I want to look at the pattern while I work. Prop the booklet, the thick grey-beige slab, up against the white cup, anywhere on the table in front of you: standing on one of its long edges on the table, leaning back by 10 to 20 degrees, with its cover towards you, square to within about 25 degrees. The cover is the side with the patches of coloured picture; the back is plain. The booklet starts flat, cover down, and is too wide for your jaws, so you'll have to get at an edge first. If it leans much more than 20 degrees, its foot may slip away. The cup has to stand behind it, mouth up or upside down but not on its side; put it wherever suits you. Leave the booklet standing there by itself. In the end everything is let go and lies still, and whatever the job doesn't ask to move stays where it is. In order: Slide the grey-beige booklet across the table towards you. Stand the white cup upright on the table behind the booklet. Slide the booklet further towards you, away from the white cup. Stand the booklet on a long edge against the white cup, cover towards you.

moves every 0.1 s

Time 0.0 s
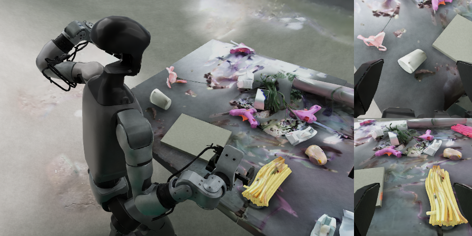C544 R548659374555528578581506441082e487667347 L464641481579560509513497401082e399627450

R502503515495500506500 L504511502502506501500
R504505529491500511500 L509522504504513501500
R503505526491500510500 L508521505505511502500
R502508528491501512500 L508524505505513503500
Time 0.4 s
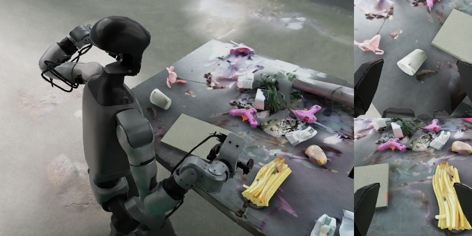C544 R549660382550540577581509442082e493664346 L467647482580560501501500400082e400630452

R503508532490501515500 L510527505505515503500
R503506526491501512500 L509522505504512502500
R503512525492499512500 L508524505505512502500
R501508516494502509500 L505515503503508502500
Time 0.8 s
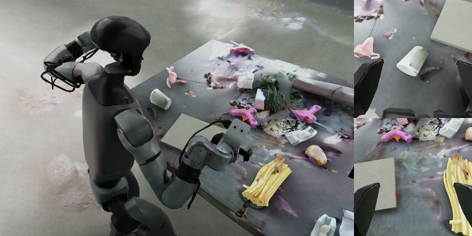C544 R550662392543554573581514442082e503659348 L470654483578562492486505401082e402632455

R503506523491502511500e525463484 L507519504505511502500
R501504518492504509500e521463481 L505515503503508501500
R492500535493499514500e530461495 L508519504504511501500
R491499544493498515500 L508522504505513502500
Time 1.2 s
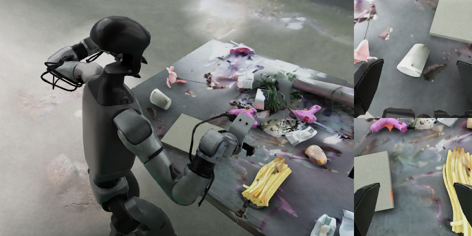C544 R553665396542564564577511438082e509652346 L472659484577563487477508403082e404633457

R493501543494498515500 L509522505505513502500
R493510537493498514500 L507522505505512502500
R497516534491498511500e518483523 L507522504504512502500
R499514538492498509500e518481527 L508523504505513502500
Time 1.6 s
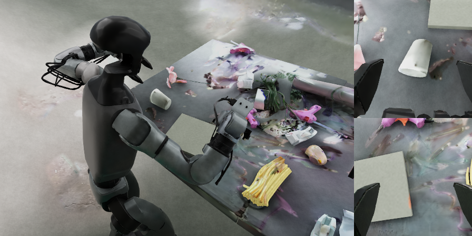C544 R551667411530575559577517439082e520645355 L475667486573565479462512408082e408634462

R501510525495500506500 L505515503503509501500
R500512524496500503500 L505515502503509501500
R500511530497498501500 L506517503504510502500
R503511537497497499500e507493531 L509521504505513502500
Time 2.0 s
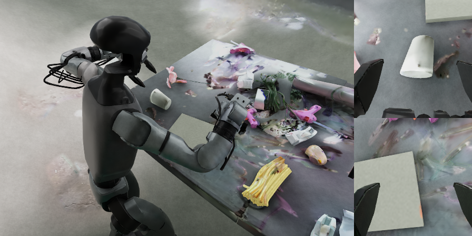C544 R550673421524581554578517440082e523643364 L477673487569567473451515414082e412635466

R505507523e505491518 L504516503503509502500
R504510523498499497500 L503517502503509502500
R501512530500497496500 L505519502504510502500
R503513537500496494500 L508521504505513502500
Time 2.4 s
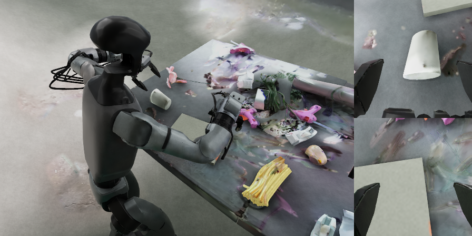C544 R549679430522583551580515442082e524642371 L480679488566568468441519421082e417637470

R506506524500498494500 L502517502503509503500
R505507524501498493500 L498511501501504503500
R503510529501497492500 L496505499
R502512535502496492500
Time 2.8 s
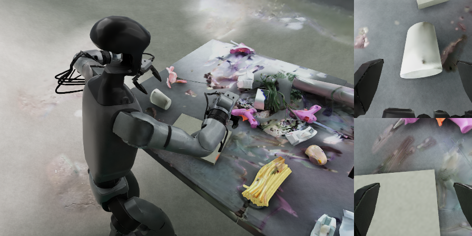C544 R548687441524582551584509446082e522644379 L480684488561571464435518426082e421639472

R506506525501498493500 L502497501
R506503521501498493500 L503496501
R505501520502498494500 L503497501
R504501520502498494500 L501498501
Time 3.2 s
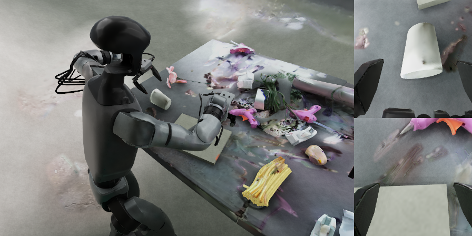C544 R548692447527581551585505448082e520645385 L480684488561571464435518426082e421639472

R505499518502498495500 L501498501
R505497516501498495500
R505496513501498496500
R504496512502499496500
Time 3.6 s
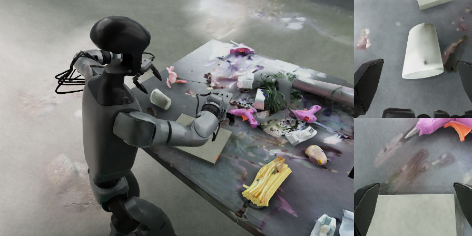C544 R548695451528581552586502450082e519645389 L480684489561571464435519426082e421639472

R504495512502499496500
R503494513502499496500
R504495512501499497500
R504493510502499497500
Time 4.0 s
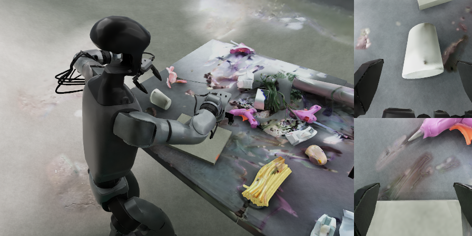C544 R548696453529580552587501450082e518645391 L480684489561571465435519426082e421639472

R504491508502499497500
R504490506502499497500
R503491505
R503491506
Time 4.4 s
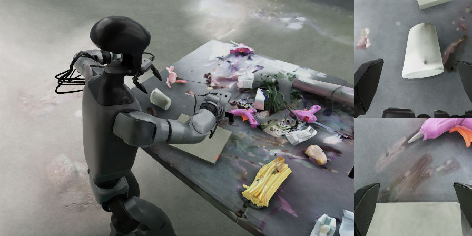C544 R548696453529580552587500451082e518645392 L480684489561571465435519426082e421639472

R503491506
R502492505
R501495503
R500497502
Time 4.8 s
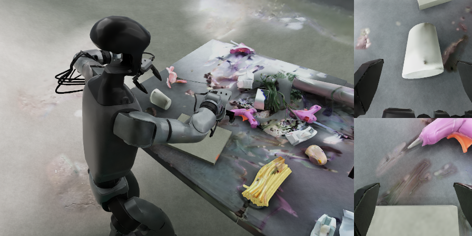C544 R549695454530579553587500451082e518644392 L480684489561571465435519426082e421639472

R500498502
R500498501
hold
hold
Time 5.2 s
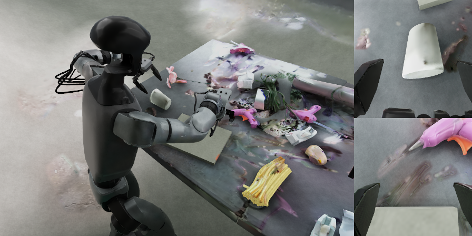C544 R549694455530579554587500451082e517644393 L480684489561571465435519426082e421640472

hold
R500515500 L506513497
R500530500 L511525494
R503529498 L508526494
R504522495 L505532493500499503500
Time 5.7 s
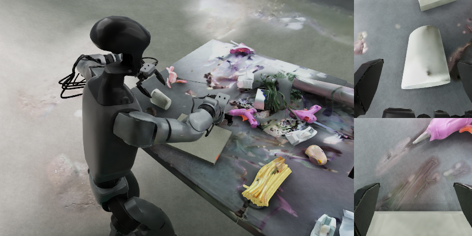C544 R548701456530578554587500451082e515646395 L484689487563569464436520426082e423644472

R503516495 L509536492
R500513496 L507528494
R497508490 L503520495
R493505485 L504514495
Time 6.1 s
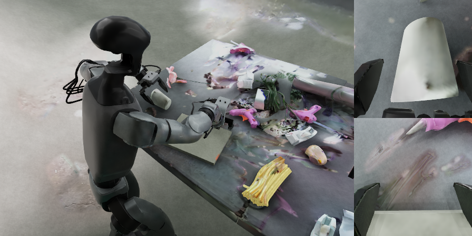C544 R549704453531578554587499451082e515648393 L487697485562570465436520426082e426649471

R482502478499502501500 L505509496
R474502472498506503500 L501506498
R477503476498506503500 L499504499
R474503476498506504500 L500503499500500501463
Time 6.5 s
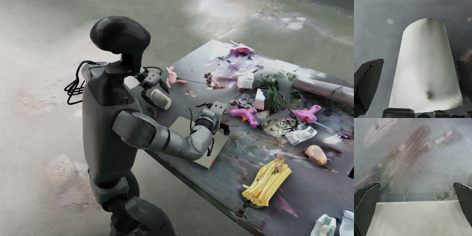C544 R544703446536578552583498445082e516654381 L488698485562570465436520426075e426650471

R475505472497507503500 L500503499500500501463
R476505474498506504500 L500503498499500501477
R478507476497505504500e486518482 L500502498499500500483
R480508477497505504500e485516485 L500502498499500500483
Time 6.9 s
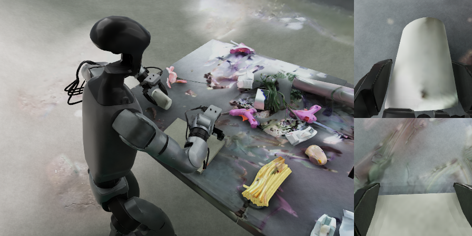C544 R540702439540577549579498438082e513659375 L488698484562570465436520426062e427650471

R482508478497504504500 L499502499500500500483
R484509479496503504500 L499502499
R485510482496503504500
R486511484496502504500
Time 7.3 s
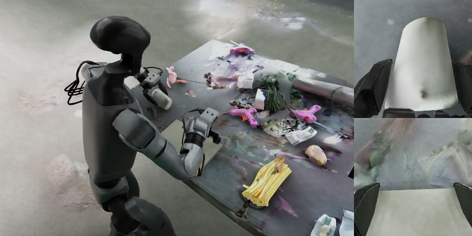C544 R536701435542577547575499434082e510662371 L488698484562570465436520426062e427650471

R487511485496501504500
R486511486497500504500
R486512485497499504500
R486512486497499504500
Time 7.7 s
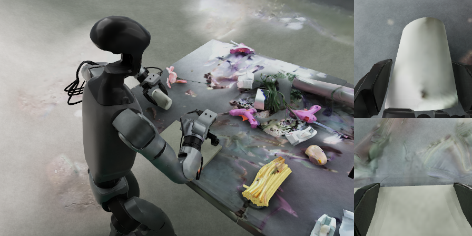C544 R534701432543577547575499433082e508663369 L488698484562570465436520426062e426650471

R488512487496499504500
R489512490496499504500
R490512491496499504500
R491512491496499504500
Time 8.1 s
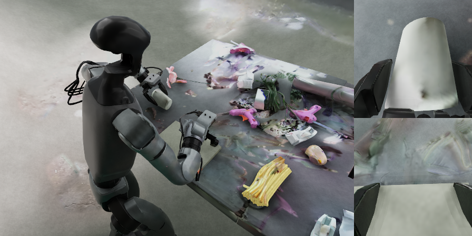C544 R534701431542577547575500433082e508663368 L488698484562570465436520426062e426650471

R491512491496499504500
R491512491496499504500
R491511492496499503500
R492511493496499503500
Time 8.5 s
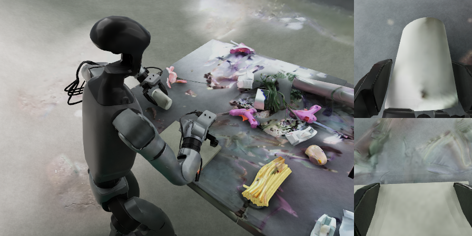C544 R533701431542577547575500433082e508663367 L488698484562570465436520426062e426650471

R492511493496499503500
R493511493496499503500
R493510493497499503500
R493510493497499503500
R493510493496499503500
R494510493496500503500
R493510493496499503500
R493510494497499503500
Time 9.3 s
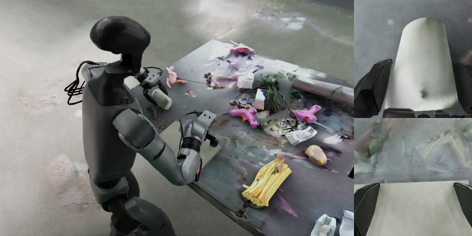C544 R533701431542578547574500433082e508663368 L488698484562570465436520426062e426650471

R493510494497499503500
R494510493496499503500
R494510493496499503500
R493510493496499503500
R497490496496497502500 L500480498501502501490
R500470499496495502500 L501458498503504500490
R502472497496489502500 L507458495508509497490
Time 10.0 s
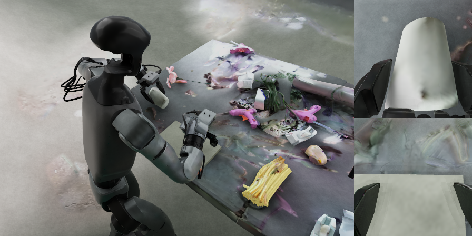C544 R532698429538582543578497438082e510661368 L486694484558574465433518428062e424646472

R504478497499485501500 L518465494513514491490
R503491493497481500500 L516483493516516492490
R501494495498479500500 L514489495518518493490
R503495494498479499500 L513491494518518493490
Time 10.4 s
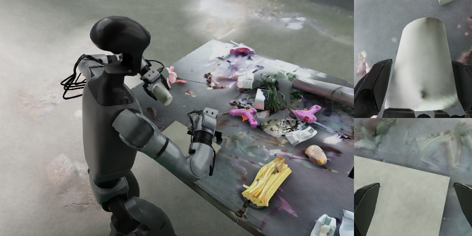C544 R533695425526585546590496457082e516655365 L490689481557576467424533445062e424644473

R504495494498479499500 L512493493518518494490
R504495495498479498500 L512494492518518494490
R504495496498479498500 L513492493518518494490
R504495496499479498500 L512493494518518494490
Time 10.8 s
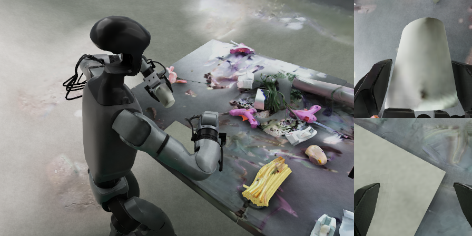C544 R534695420513588545598495481082e520646361 L493689479554579471417546469062e426644473

R505495496499479498500 L512494493518518494490
R505495496499478498500 L512494493518518494490
R505495497499478498500 L512494492517518494490
R506496495498478498500 L512494492517518494490
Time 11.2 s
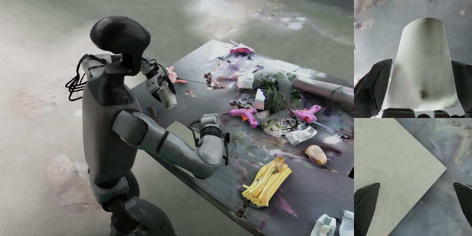C544 R534695416501590543600496506082e523639358 L496689477552582477415553496062e428644474

R506496494498478497500 L512494492517518494490
R507495494498478497500 L512494492517518494490
R508495494498477497500 L512494492517518494490
R508495494498477497500 L512494492517518494490
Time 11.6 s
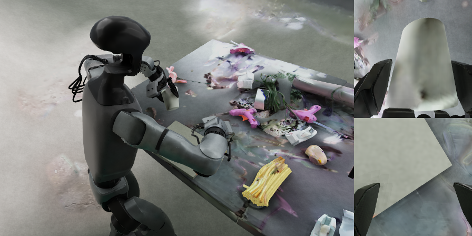C544 R535695412490592537595498531082e523635357 L499689474552583482420555524062e430645475

R508495493498477497500 L511494492517518494490
R508494492498477497500 L511494492517518494490
R508494492498477497500 L511494492517518494490
R509494491497478497500 L512494492517518494490
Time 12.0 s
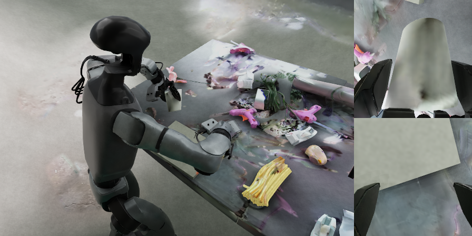C544 R536695408481594529584500555082e524633358 L502689471553584487430552550062e432646475

R509495491497478497500 L512495492517518495490
R508495492497477497500 L512495492517517495490
R508495492498477497500 L511495492517517495490
R507495496499484497500 L510495492517517495490
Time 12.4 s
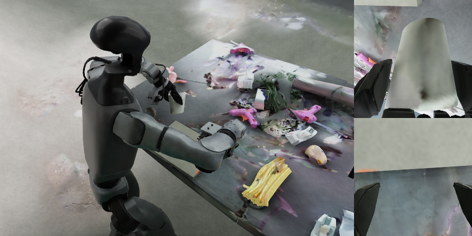C544 R537695404475595519568503573082e524633359 L505689469555583493445542572062e435647475

R506495499500492498500 L511494493517518494490
R505494503501496498500 L511495493517518494490
R505494504502498498500 L511495493517518495490
R504494505502498498500 L511495493517517495490
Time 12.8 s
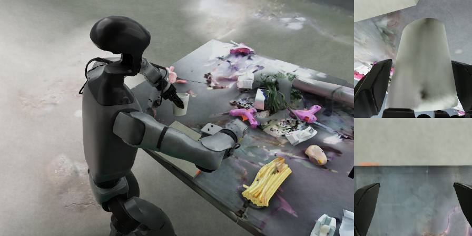C544 R537695404474595517565504576082e524633359 L507689466558582496461531587062e437648476

R504494504502498498500 L511495493517517495490
R504495503 L510495493516516495490
R503497503 L510494494515515495490
R502498501 L509494496512512496490
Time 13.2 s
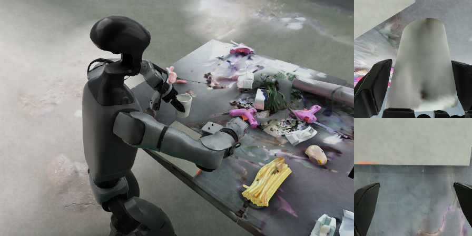C544 R538694405475595518564502577082e524632360 L510689463561579500481515597062e440649476

L509495496511511496490
L509495496512511496490
L509494496512511496490
L507494498508508496490
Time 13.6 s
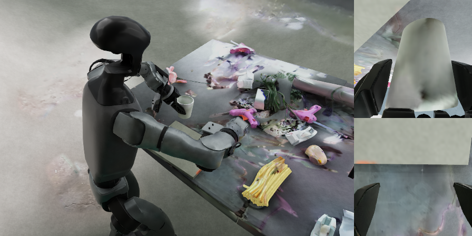C544 R538694405475595519564502577082e524632360 L512690462563578501494504600062e442650476

L505494500504504497490
L504494501502501498490
L503494501
L503493501
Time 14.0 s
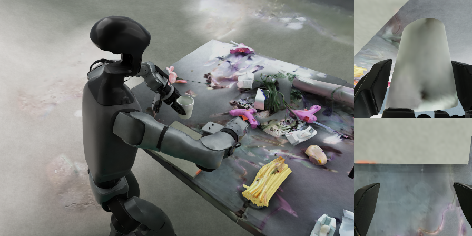C544 R538694405475595519564501577082e524632360 L512690462563577502496502600062e443650476

L504493501
L503494501
L502496501
L501497501
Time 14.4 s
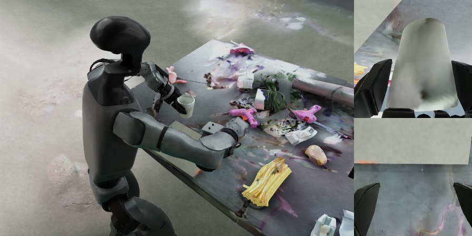C544 R538694405475595519564501577082e524632360 L513688462564577502496501600062e443650476

L500498501
hold
hold
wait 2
R501509501
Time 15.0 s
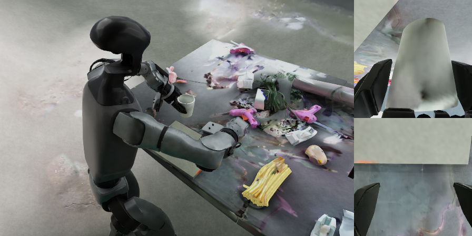C544 R538694405475595519564501577082e524633360 L513688462565576502496501600062e443649476

R501517501
R501524500
R501526498
R500523499 L500509500
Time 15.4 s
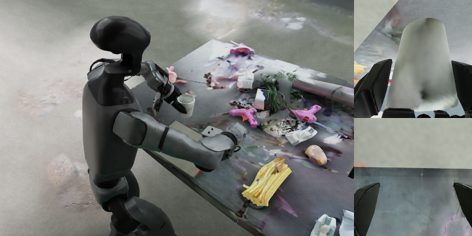C544 R538701406475595519563501577082e524636362 L513688462564576502496501600062e443650476

R499519498 L500517500
R493512503 L501517501
R487507507 L502512501
R475504512 L502509501
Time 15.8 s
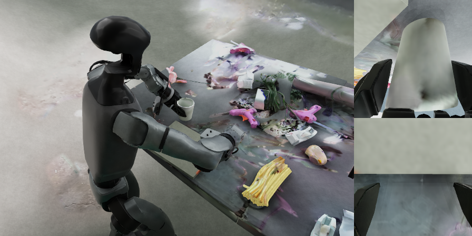C544 R537704407476595519564501577082e524638364 L513692462564577502496501600062e442651475

R466503517 L501509500
R473503512 L501507500
R473503512 L501506499
R469502515500499500500 L501507499
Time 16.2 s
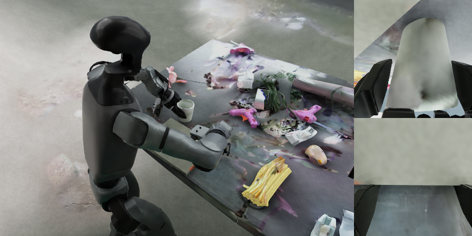C544 R528704412477596518564501577082e524639365 L513695462564577502496501600062e442652474

R473502512 L501506499e500497502
R471501512e497511507 L501504500e501495503
R468501515e497514511 L499504499
R474501513 L499504498
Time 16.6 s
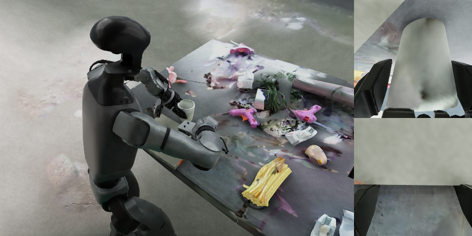C544 R518704418476595519563501577082e524642368 L514695462565576503496500600062e442651475

R475501511499499500500 L498504498
R473502512 L498504499
R474502511 L498503499
R479502508 L498503499500501501520
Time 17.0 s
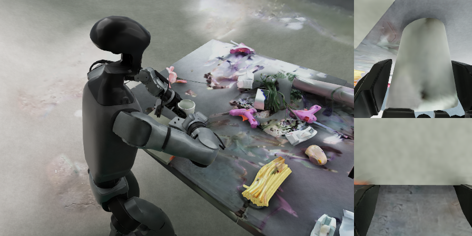C544 R510704422476595518563501577082e523645372 L514695462565576502496501600064e442651475

R480501507 L498503499500501501520
R480501507 L499501500500500500514
R483501506 Le501494503
R486501505 Le501493503
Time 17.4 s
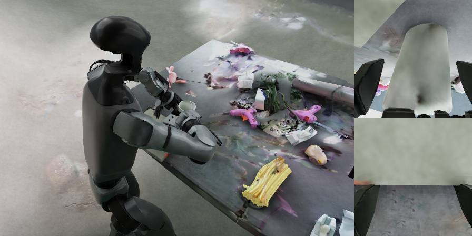C544 R506704425477595518563501577082e522646375 L513696462564576502496501600080e442651475

R488501503
R489501502
R488501502
R487501503
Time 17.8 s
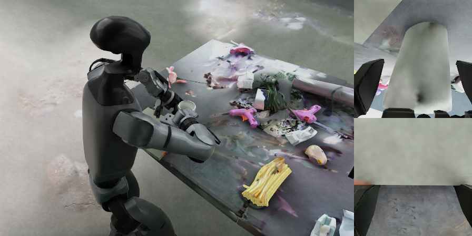C544 R503704427477596518564501577082e521647377 L513696462565576502496501600080e442650475

R487501503
R490501502
R492501500
R494501499
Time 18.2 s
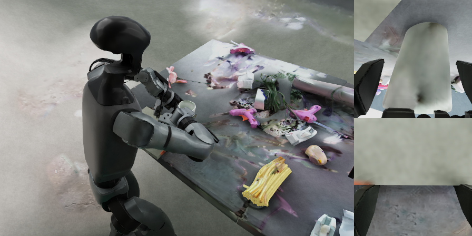C544 R502704427477596518564501577082e521648379 L513696462565576502496501600080e442650476

R494501499
R494501499
R494501499
R495501499
R496501499
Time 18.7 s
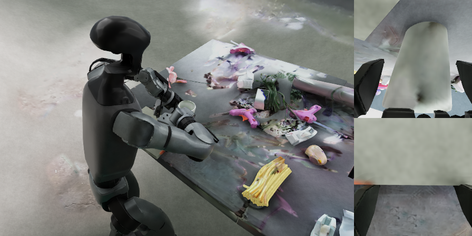C544 R501704428477596519563500578082e521648379 L513696462565576502496501600080e442650476

R497501499
R498501499
hold
hold
R507494493501500502500 L491489500
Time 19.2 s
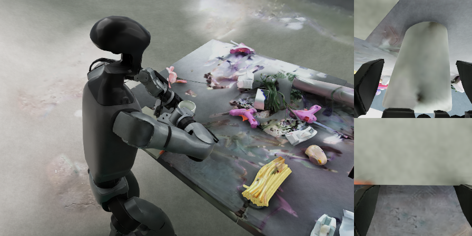C544 R501704427477595519563500578082e521647378 L513696462565576502496501600080e442649476

R516488487503502503500 L481477499
R521482484505503504500 L476468497
R513484493505501503500 L485476494
R513485495509503506500 L485477496496497499495
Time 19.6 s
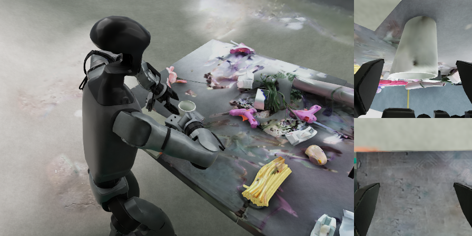C544 R507701422473594523566501576082e523644368 L506687462564576503495500600080e435640477

R517484493512506509500 L481475499494492500495
R524481490515509511500 L484482503492486500486
R524479493517509511500 L496491502489483499489
R525478493517509510500 L501500505488481499484
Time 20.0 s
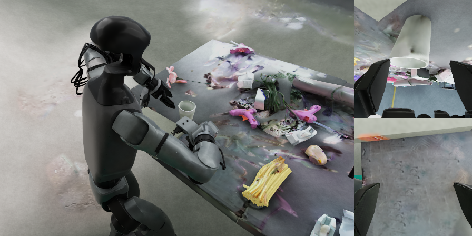C544 R513697416464585539573500568082e520642356 L501682463563577506480509598063e431633477

R526478492517509510500 L499503509488480501489
R527477492517509510500 L497506510488479501484
R528478491517510510500 L498506509487479501489
R529477490517510510500 L498507507486480502484
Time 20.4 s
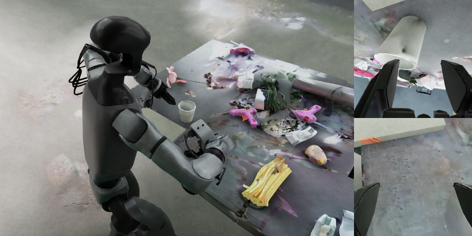C544 R520691412458571557581500559082e517641348 L500683466560579509458522588043e430635477

R530477488516511510500 L498507507486481503489
R529478488515510509500 L496509505485483504485
R527481489513510508500e494507496 L496509503486486503489
R523484491511508506500 L497508502488489503494e497509498
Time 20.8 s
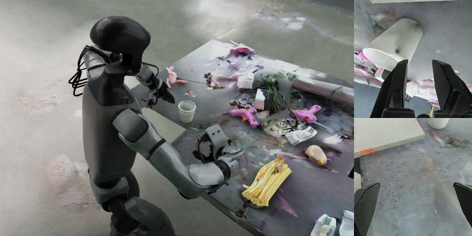C544 R528686408457555572586503550082e515643346 L499686467556583507442533574026e430636476

R516488494507505503500 L497509501486490503490e498510498
R511492497503503500500 L497510500483489504491
R506495499 L496511499482490504488
R505497499 L496510497483491503491
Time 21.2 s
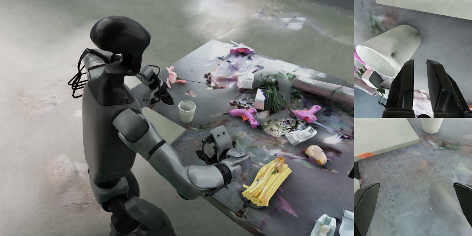C544 R530684407457551575587503548082e515644346 L498689466552585498432543559011e430639476

R504497499 L496509498485493503500
R504497499 L497509497486494503491
R504497499 L497509497486494503492
R502498499 L497509497486493503500
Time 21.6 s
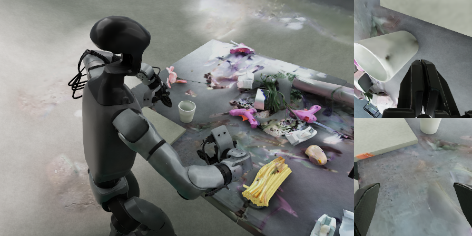C544 R531683407458551575588502548082e515644346 L498691466550586488426549546000e430640476

L498506498490495502500
L498504498494497501500
L499503499
L499502499
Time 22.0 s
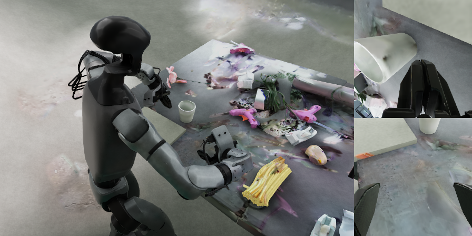C544 R531683407459551575588502547082e515644346 L497692465550585485425551541000e430641476

L499502499
L499502499
L499502500
hold
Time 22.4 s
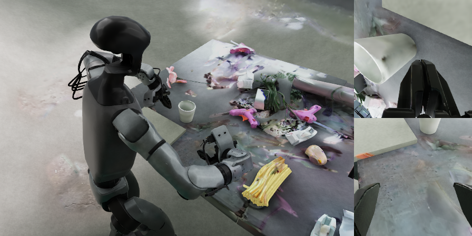C544 R531683407458551575588502547082e515644346 L497692465550585484424552540000e430642475

hold
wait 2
L500509499
L501519499
L500526500
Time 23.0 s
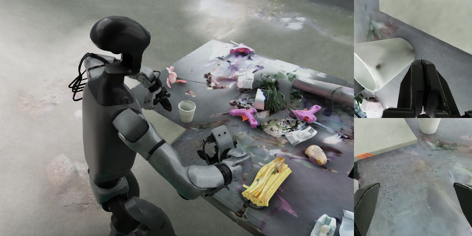C544 R531683407458551575588502547082e514644346 L498696464550585482424553538000e430644475

L500527502
L500523503
L500518503
L495510497
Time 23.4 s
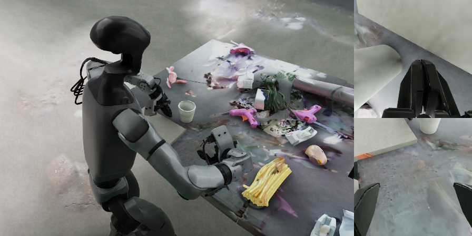C544 R531683407458551575588502547082e514644346 L497704464550585483424552539000e431649474

L491504491
L489500486
L489498487
L490498487
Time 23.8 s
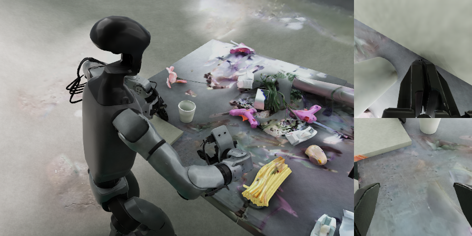C544 R531683407458551575588502547082e514644346 L493705460549585483424552538000e428648472

L490498486
L494498491
L497498496
L502495503
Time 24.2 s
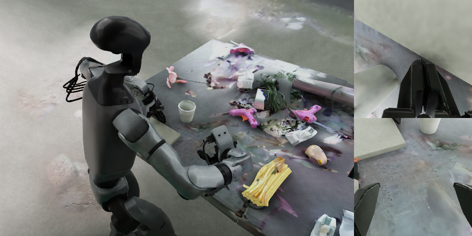C544 R531683407458551575588502547082e514644346 L491704457550585483424552539000e425647472

L504492507
L502470504500500500514
L497452500498499499506
L489456488491496495506
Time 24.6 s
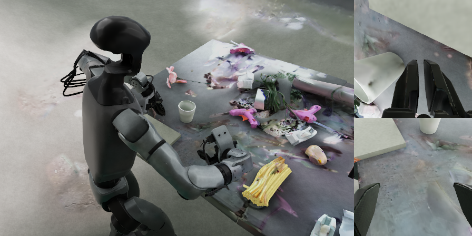C544 R531683407458551575588502547082e514644346 L489695459549586483423551537006e424640473

L486471480485492491500e477471491
L486482479483489489511e470492483
L491482484485489486508
L486485484487490486513
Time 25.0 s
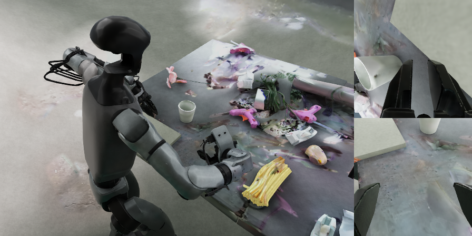C544 R531683407458551575588502547082e514644346 L482690452560576474424564511018e413634467

L479490482487491487510
L473493481488491488514
L469494480489490488510
L477497486493494492505
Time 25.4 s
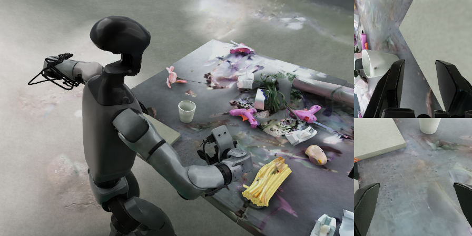C544 R531683407458551575588502547082e514644346 L472688446574562474434575490034e401633453

L475498486495494492510
L470498485494492492510
L468500485493492494505
L468499483493493493510
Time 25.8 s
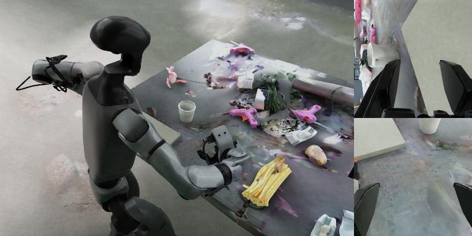C544 R531683407458551575588502547082e514644346 L464687444582553479443580480043e397630443

L464499482492491492510
L466501483492491494506
L465502481492492493511
L464502481492491492510
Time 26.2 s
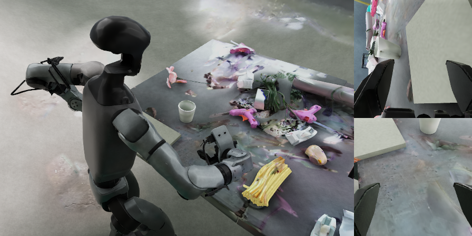C544 R531683407458551575588502547082e514644346 L453686440591540487458585468060e396628435

L464503481492491494505
L476511483495495496500
L486517487498498497500
L492519489500499498500
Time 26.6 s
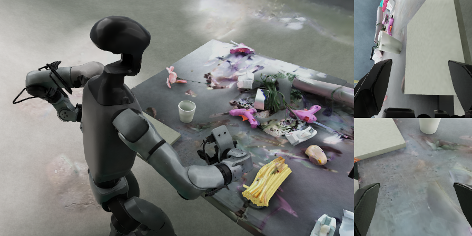C544 R531683407458551575588502547082e514644346 L447689437594532492468587463062e396632430

L492517490500499500500
L492514490500499500500
L493512491
L494511491499500500500
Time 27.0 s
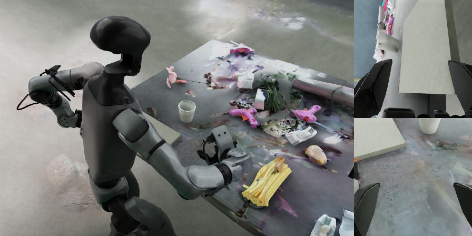C544 R531683407458551575588502547082e514644346 L446694436596529495471589465062e396637430

L495510491
L494510491499500500500
L494509491
L495506492
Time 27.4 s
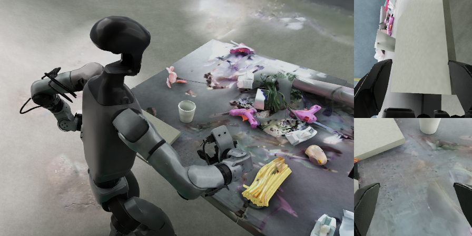C544 R531683407458551575588502547082e514644346 L446696436596527495473590466062e397640430

L495503492
L496501492
L496501492
L496501493
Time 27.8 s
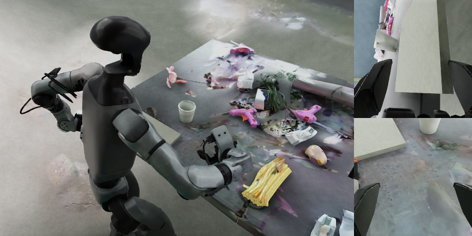C544 R531683407458551575588502547082e514644346 L445697436596527496473590466062e397641430

L496501493
L497501494
L498501496
L499501498
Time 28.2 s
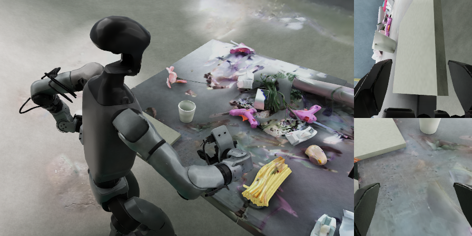C544 R531683407458551575588502547082e514644346 L445697434596528495472589464062e397641429

hold
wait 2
L508506504
L517512509
L525515512500501499500
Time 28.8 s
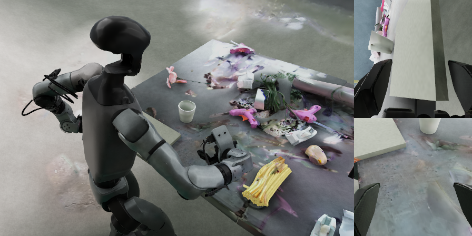C544 R531683407458551575588502547082e514644346 L448700436595529493471589465062e398643430

L525516513
L519512510
L513507508
L508498506
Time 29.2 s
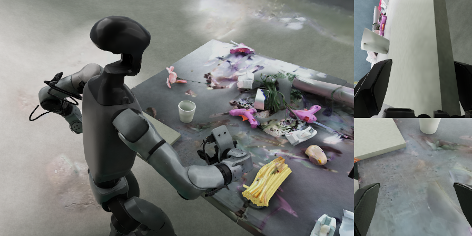C544 R531683407458551575588502547082e514644346 L454704439595530493470589465062e399648432

L507491507
L506474506
L505460505
L509451506500500497487
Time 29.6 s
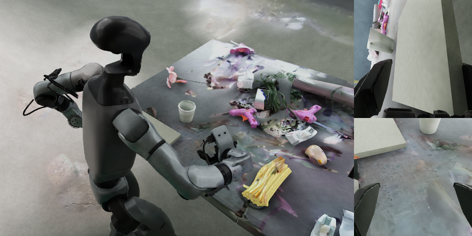C544 R531683407458551575588502547082e514644346 L453696439595532493468588464059e397642432

L514449510501500496487
L513465509501500496460
L510481506501501496460
L506493503501501497463
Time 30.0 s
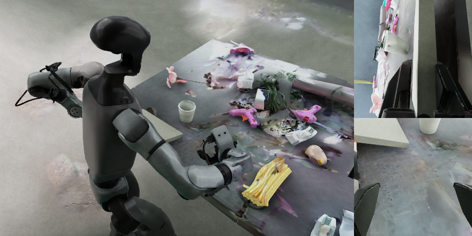C544 R531683407458551575588502547082e514644346 L456687441595530494469588464015e396634432

L504496502500501498482
L503497501500500498487
L503497501500500498487
L503497501500500498487
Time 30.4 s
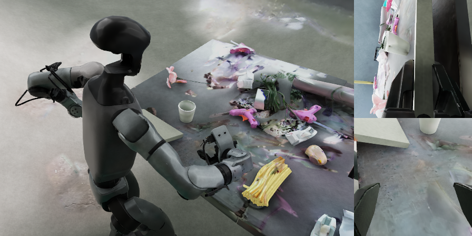C544 R531683407458551575588502547082e514644346 L456686442595530493470588465013e396634432

L503497501
L502498501
hold
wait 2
L507487500495500505490
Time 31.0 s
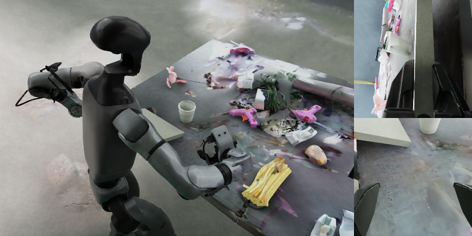C544 R531683407458551575588502547082e514644346 L457686442596529493471589465013e396634432

L515474500489500511490
L521464501485500513490
L525463505485500513490
L525467509485499513490
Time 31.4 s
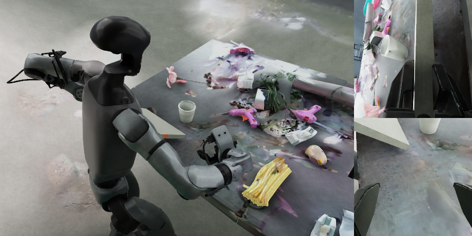C544 R531683407458551575588502547082e514644346 L462675442588544485454574450013e397619439

L525470512485499513490
L525475517485499513490
L524478519485500513490
L524482523486500513490
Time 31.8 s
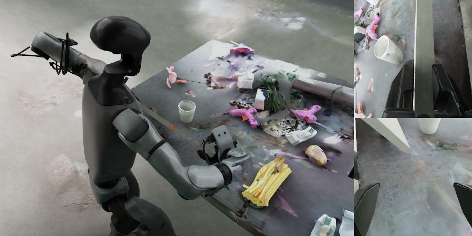C544 R531683407458551575588502547082e514644346 L470667445578556472441552438013e404609450

L524484526486500512490
L524487528486500513490
L524488529487500513490
L525490528487500514490
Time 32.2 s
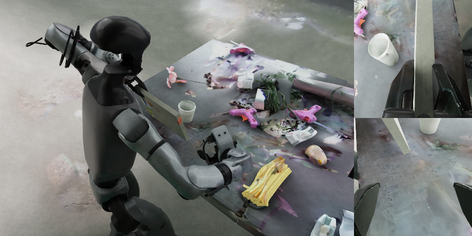C544 R531683407458551575588502547082e514644346 L477664452566562458432528432013e412607460

L526492528487500514490
L527495527487499514490
L527496526488498514490
L526498524489498513490
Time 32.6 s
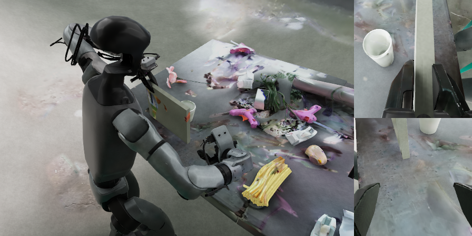C544 R531683407458551575588502547082e514644346 L486665457552564444427500432013e422613470

L523498522491498511490
L520496521494498508490
L512495517498498505490
L511494515499498503490
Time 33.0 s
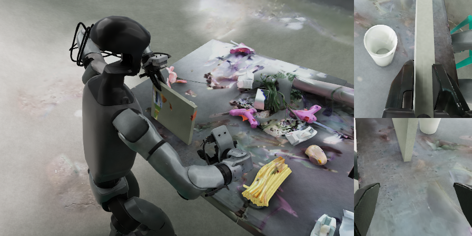C544 R531683407458551575588502547082e514644346 L491666461545564438427485433013e429619474

L510494513498498503490
L512495512498499502490
L511495512499498502490
L510495512499499502490
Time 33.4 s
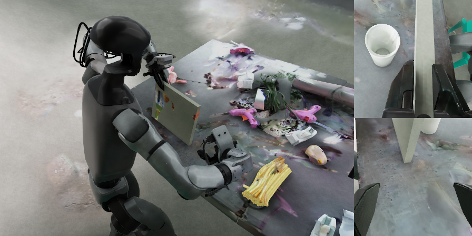C544 R531683407458551575588502547082e514644346 L494667462540563434428476434013e434622476

L510494512499499502490
L510494512499499501490
L508493511
L505492509502498498490
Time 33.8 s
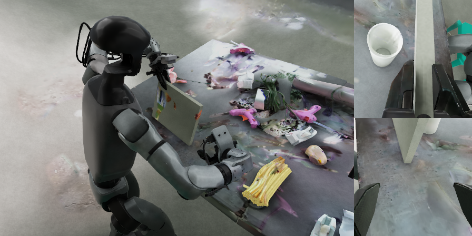C544 R531683407458551575588502547082e514644346 L496667464538562431429471435013e438624477

L504492507503498498490
L504492506503499497490
L504491506503499497490
L504491506503499497490
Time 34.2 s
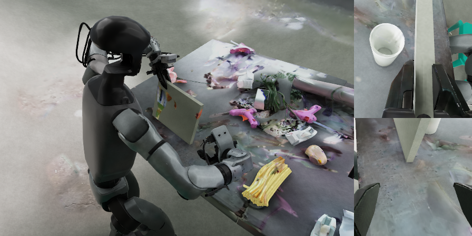C544 R531683407458551575588502547082e514644346 L496666465539563432430473434013e438624477

L503494505502499498490
L501497504
L500498503
L500499502
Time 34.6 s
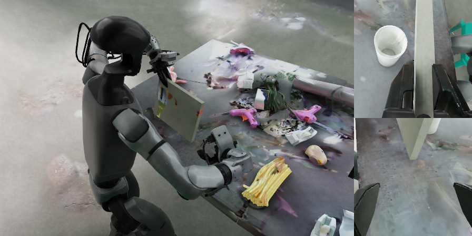C544 R531683407458551575588502547082e514644346 L497665466540563433430474434013e438624477

hold
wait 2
L504500503
L508501506
L509501507
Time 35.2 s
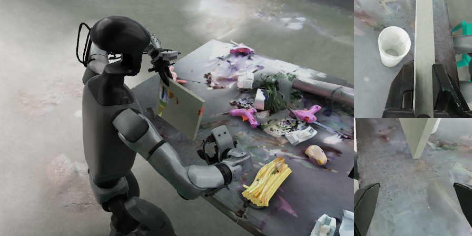C544 R531683407458551575588502547082e514644346 L498665467540563433430475434013e439624477

L504504505
L501506502
L500508500
L500510499
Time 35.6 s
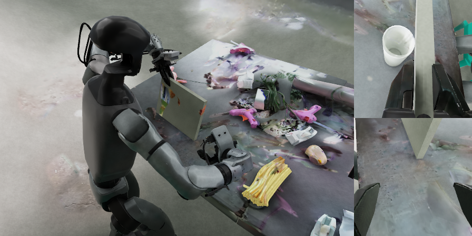C544 R531683407458551575588502547082e514644346 L499666468540563434430475433013e441625477

L500510499
L500510499
L500507499
L500504499
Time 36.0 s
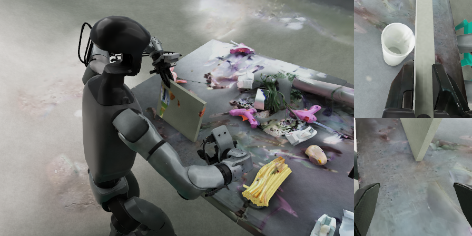C544 R531683407458551575588502547082e514644346 L499668468540563433429475434013e441626477

L500503499
L500503499
L500503499
L500504499
L500503499
L500503499
L500503499
L499503499
L499502499
L500502499
L500502500
L500502500
L500502500
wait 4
L500502499500500500529
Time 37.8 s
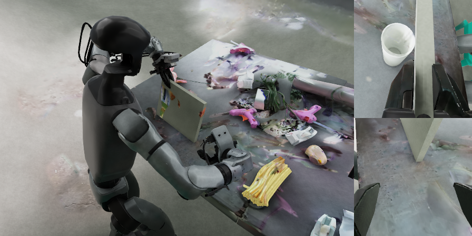C544 R531683407458551575588502547082e514644346 L499669468541563434430475433016e441626477

L500502499500500500529
L499499498499501500522
L500496499
L500496500
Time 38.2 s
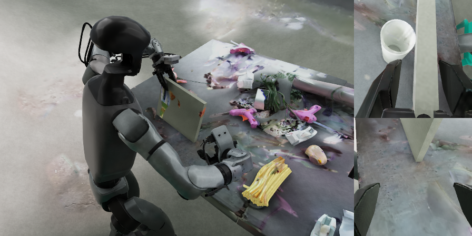C544 R531683407458551575588502547082e514644346 L499670468540563434430474433041e441626477

L501496500
L501497501
L496491508
L491485514
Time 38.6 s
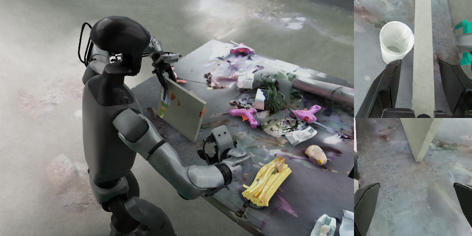C544 R531683407458551575588502547082e514644346 L499669468539563433429474434041e441626477

L487482522502499499500
L484484525503499498500
L485490523504500497500
L488494518505500496500
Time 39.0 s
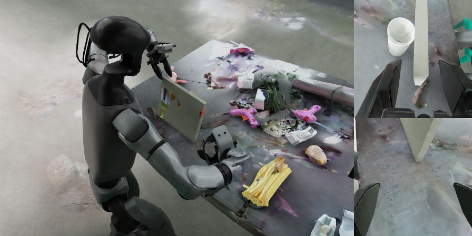C544 R531683407458551575588502547082e514644346 L494662476542563435429479433041e438624477

L490498513504500496500
L491500510503499497500
L493500508503499498500
L494499508502499498500
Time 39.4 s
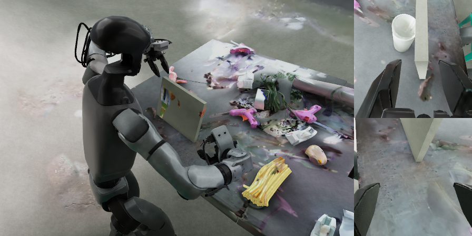C544 R531683407458551575588502547082e514644346 L491661479545564438428485433041e436623476

L494500508502499498500
L493501508502499498500
L494501507
L496501504
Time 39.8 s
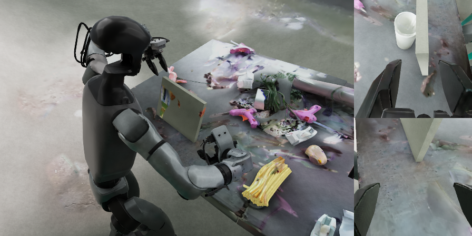C544 R531683407458551575588502547082e514644346 L490661481546565439427488433041e435623476

L498501503
L498502501
L498502502
L498502501
L499501501
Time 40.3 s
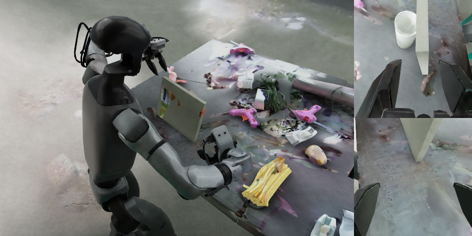C544 R531683407458551575588502547082e514644346 L489661481546565439427488432041e435623476

hold
hold
hold
hold
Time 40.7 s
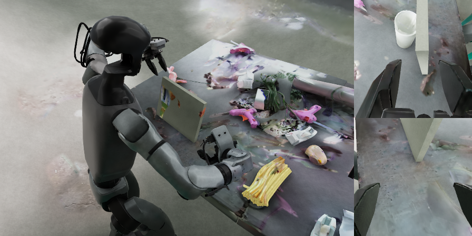C544 R531683407458551575588502547082e514644346 L489661482546565439428488432041e435623476

hold
hold
hold
hold
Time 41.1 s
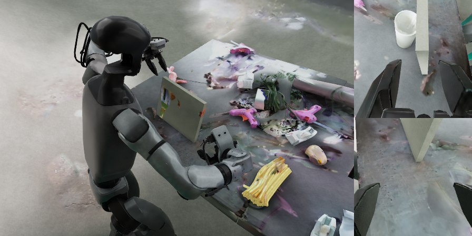C544 R531683407458551575588502547082e514644346 L489661482546565439428488432041e435623476

hold
hold
hold
hold
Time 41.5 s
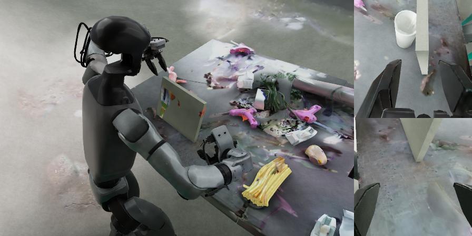C544 R531683407458551575588502547082e514644346 L489661482546565439428488432041e435623476

done
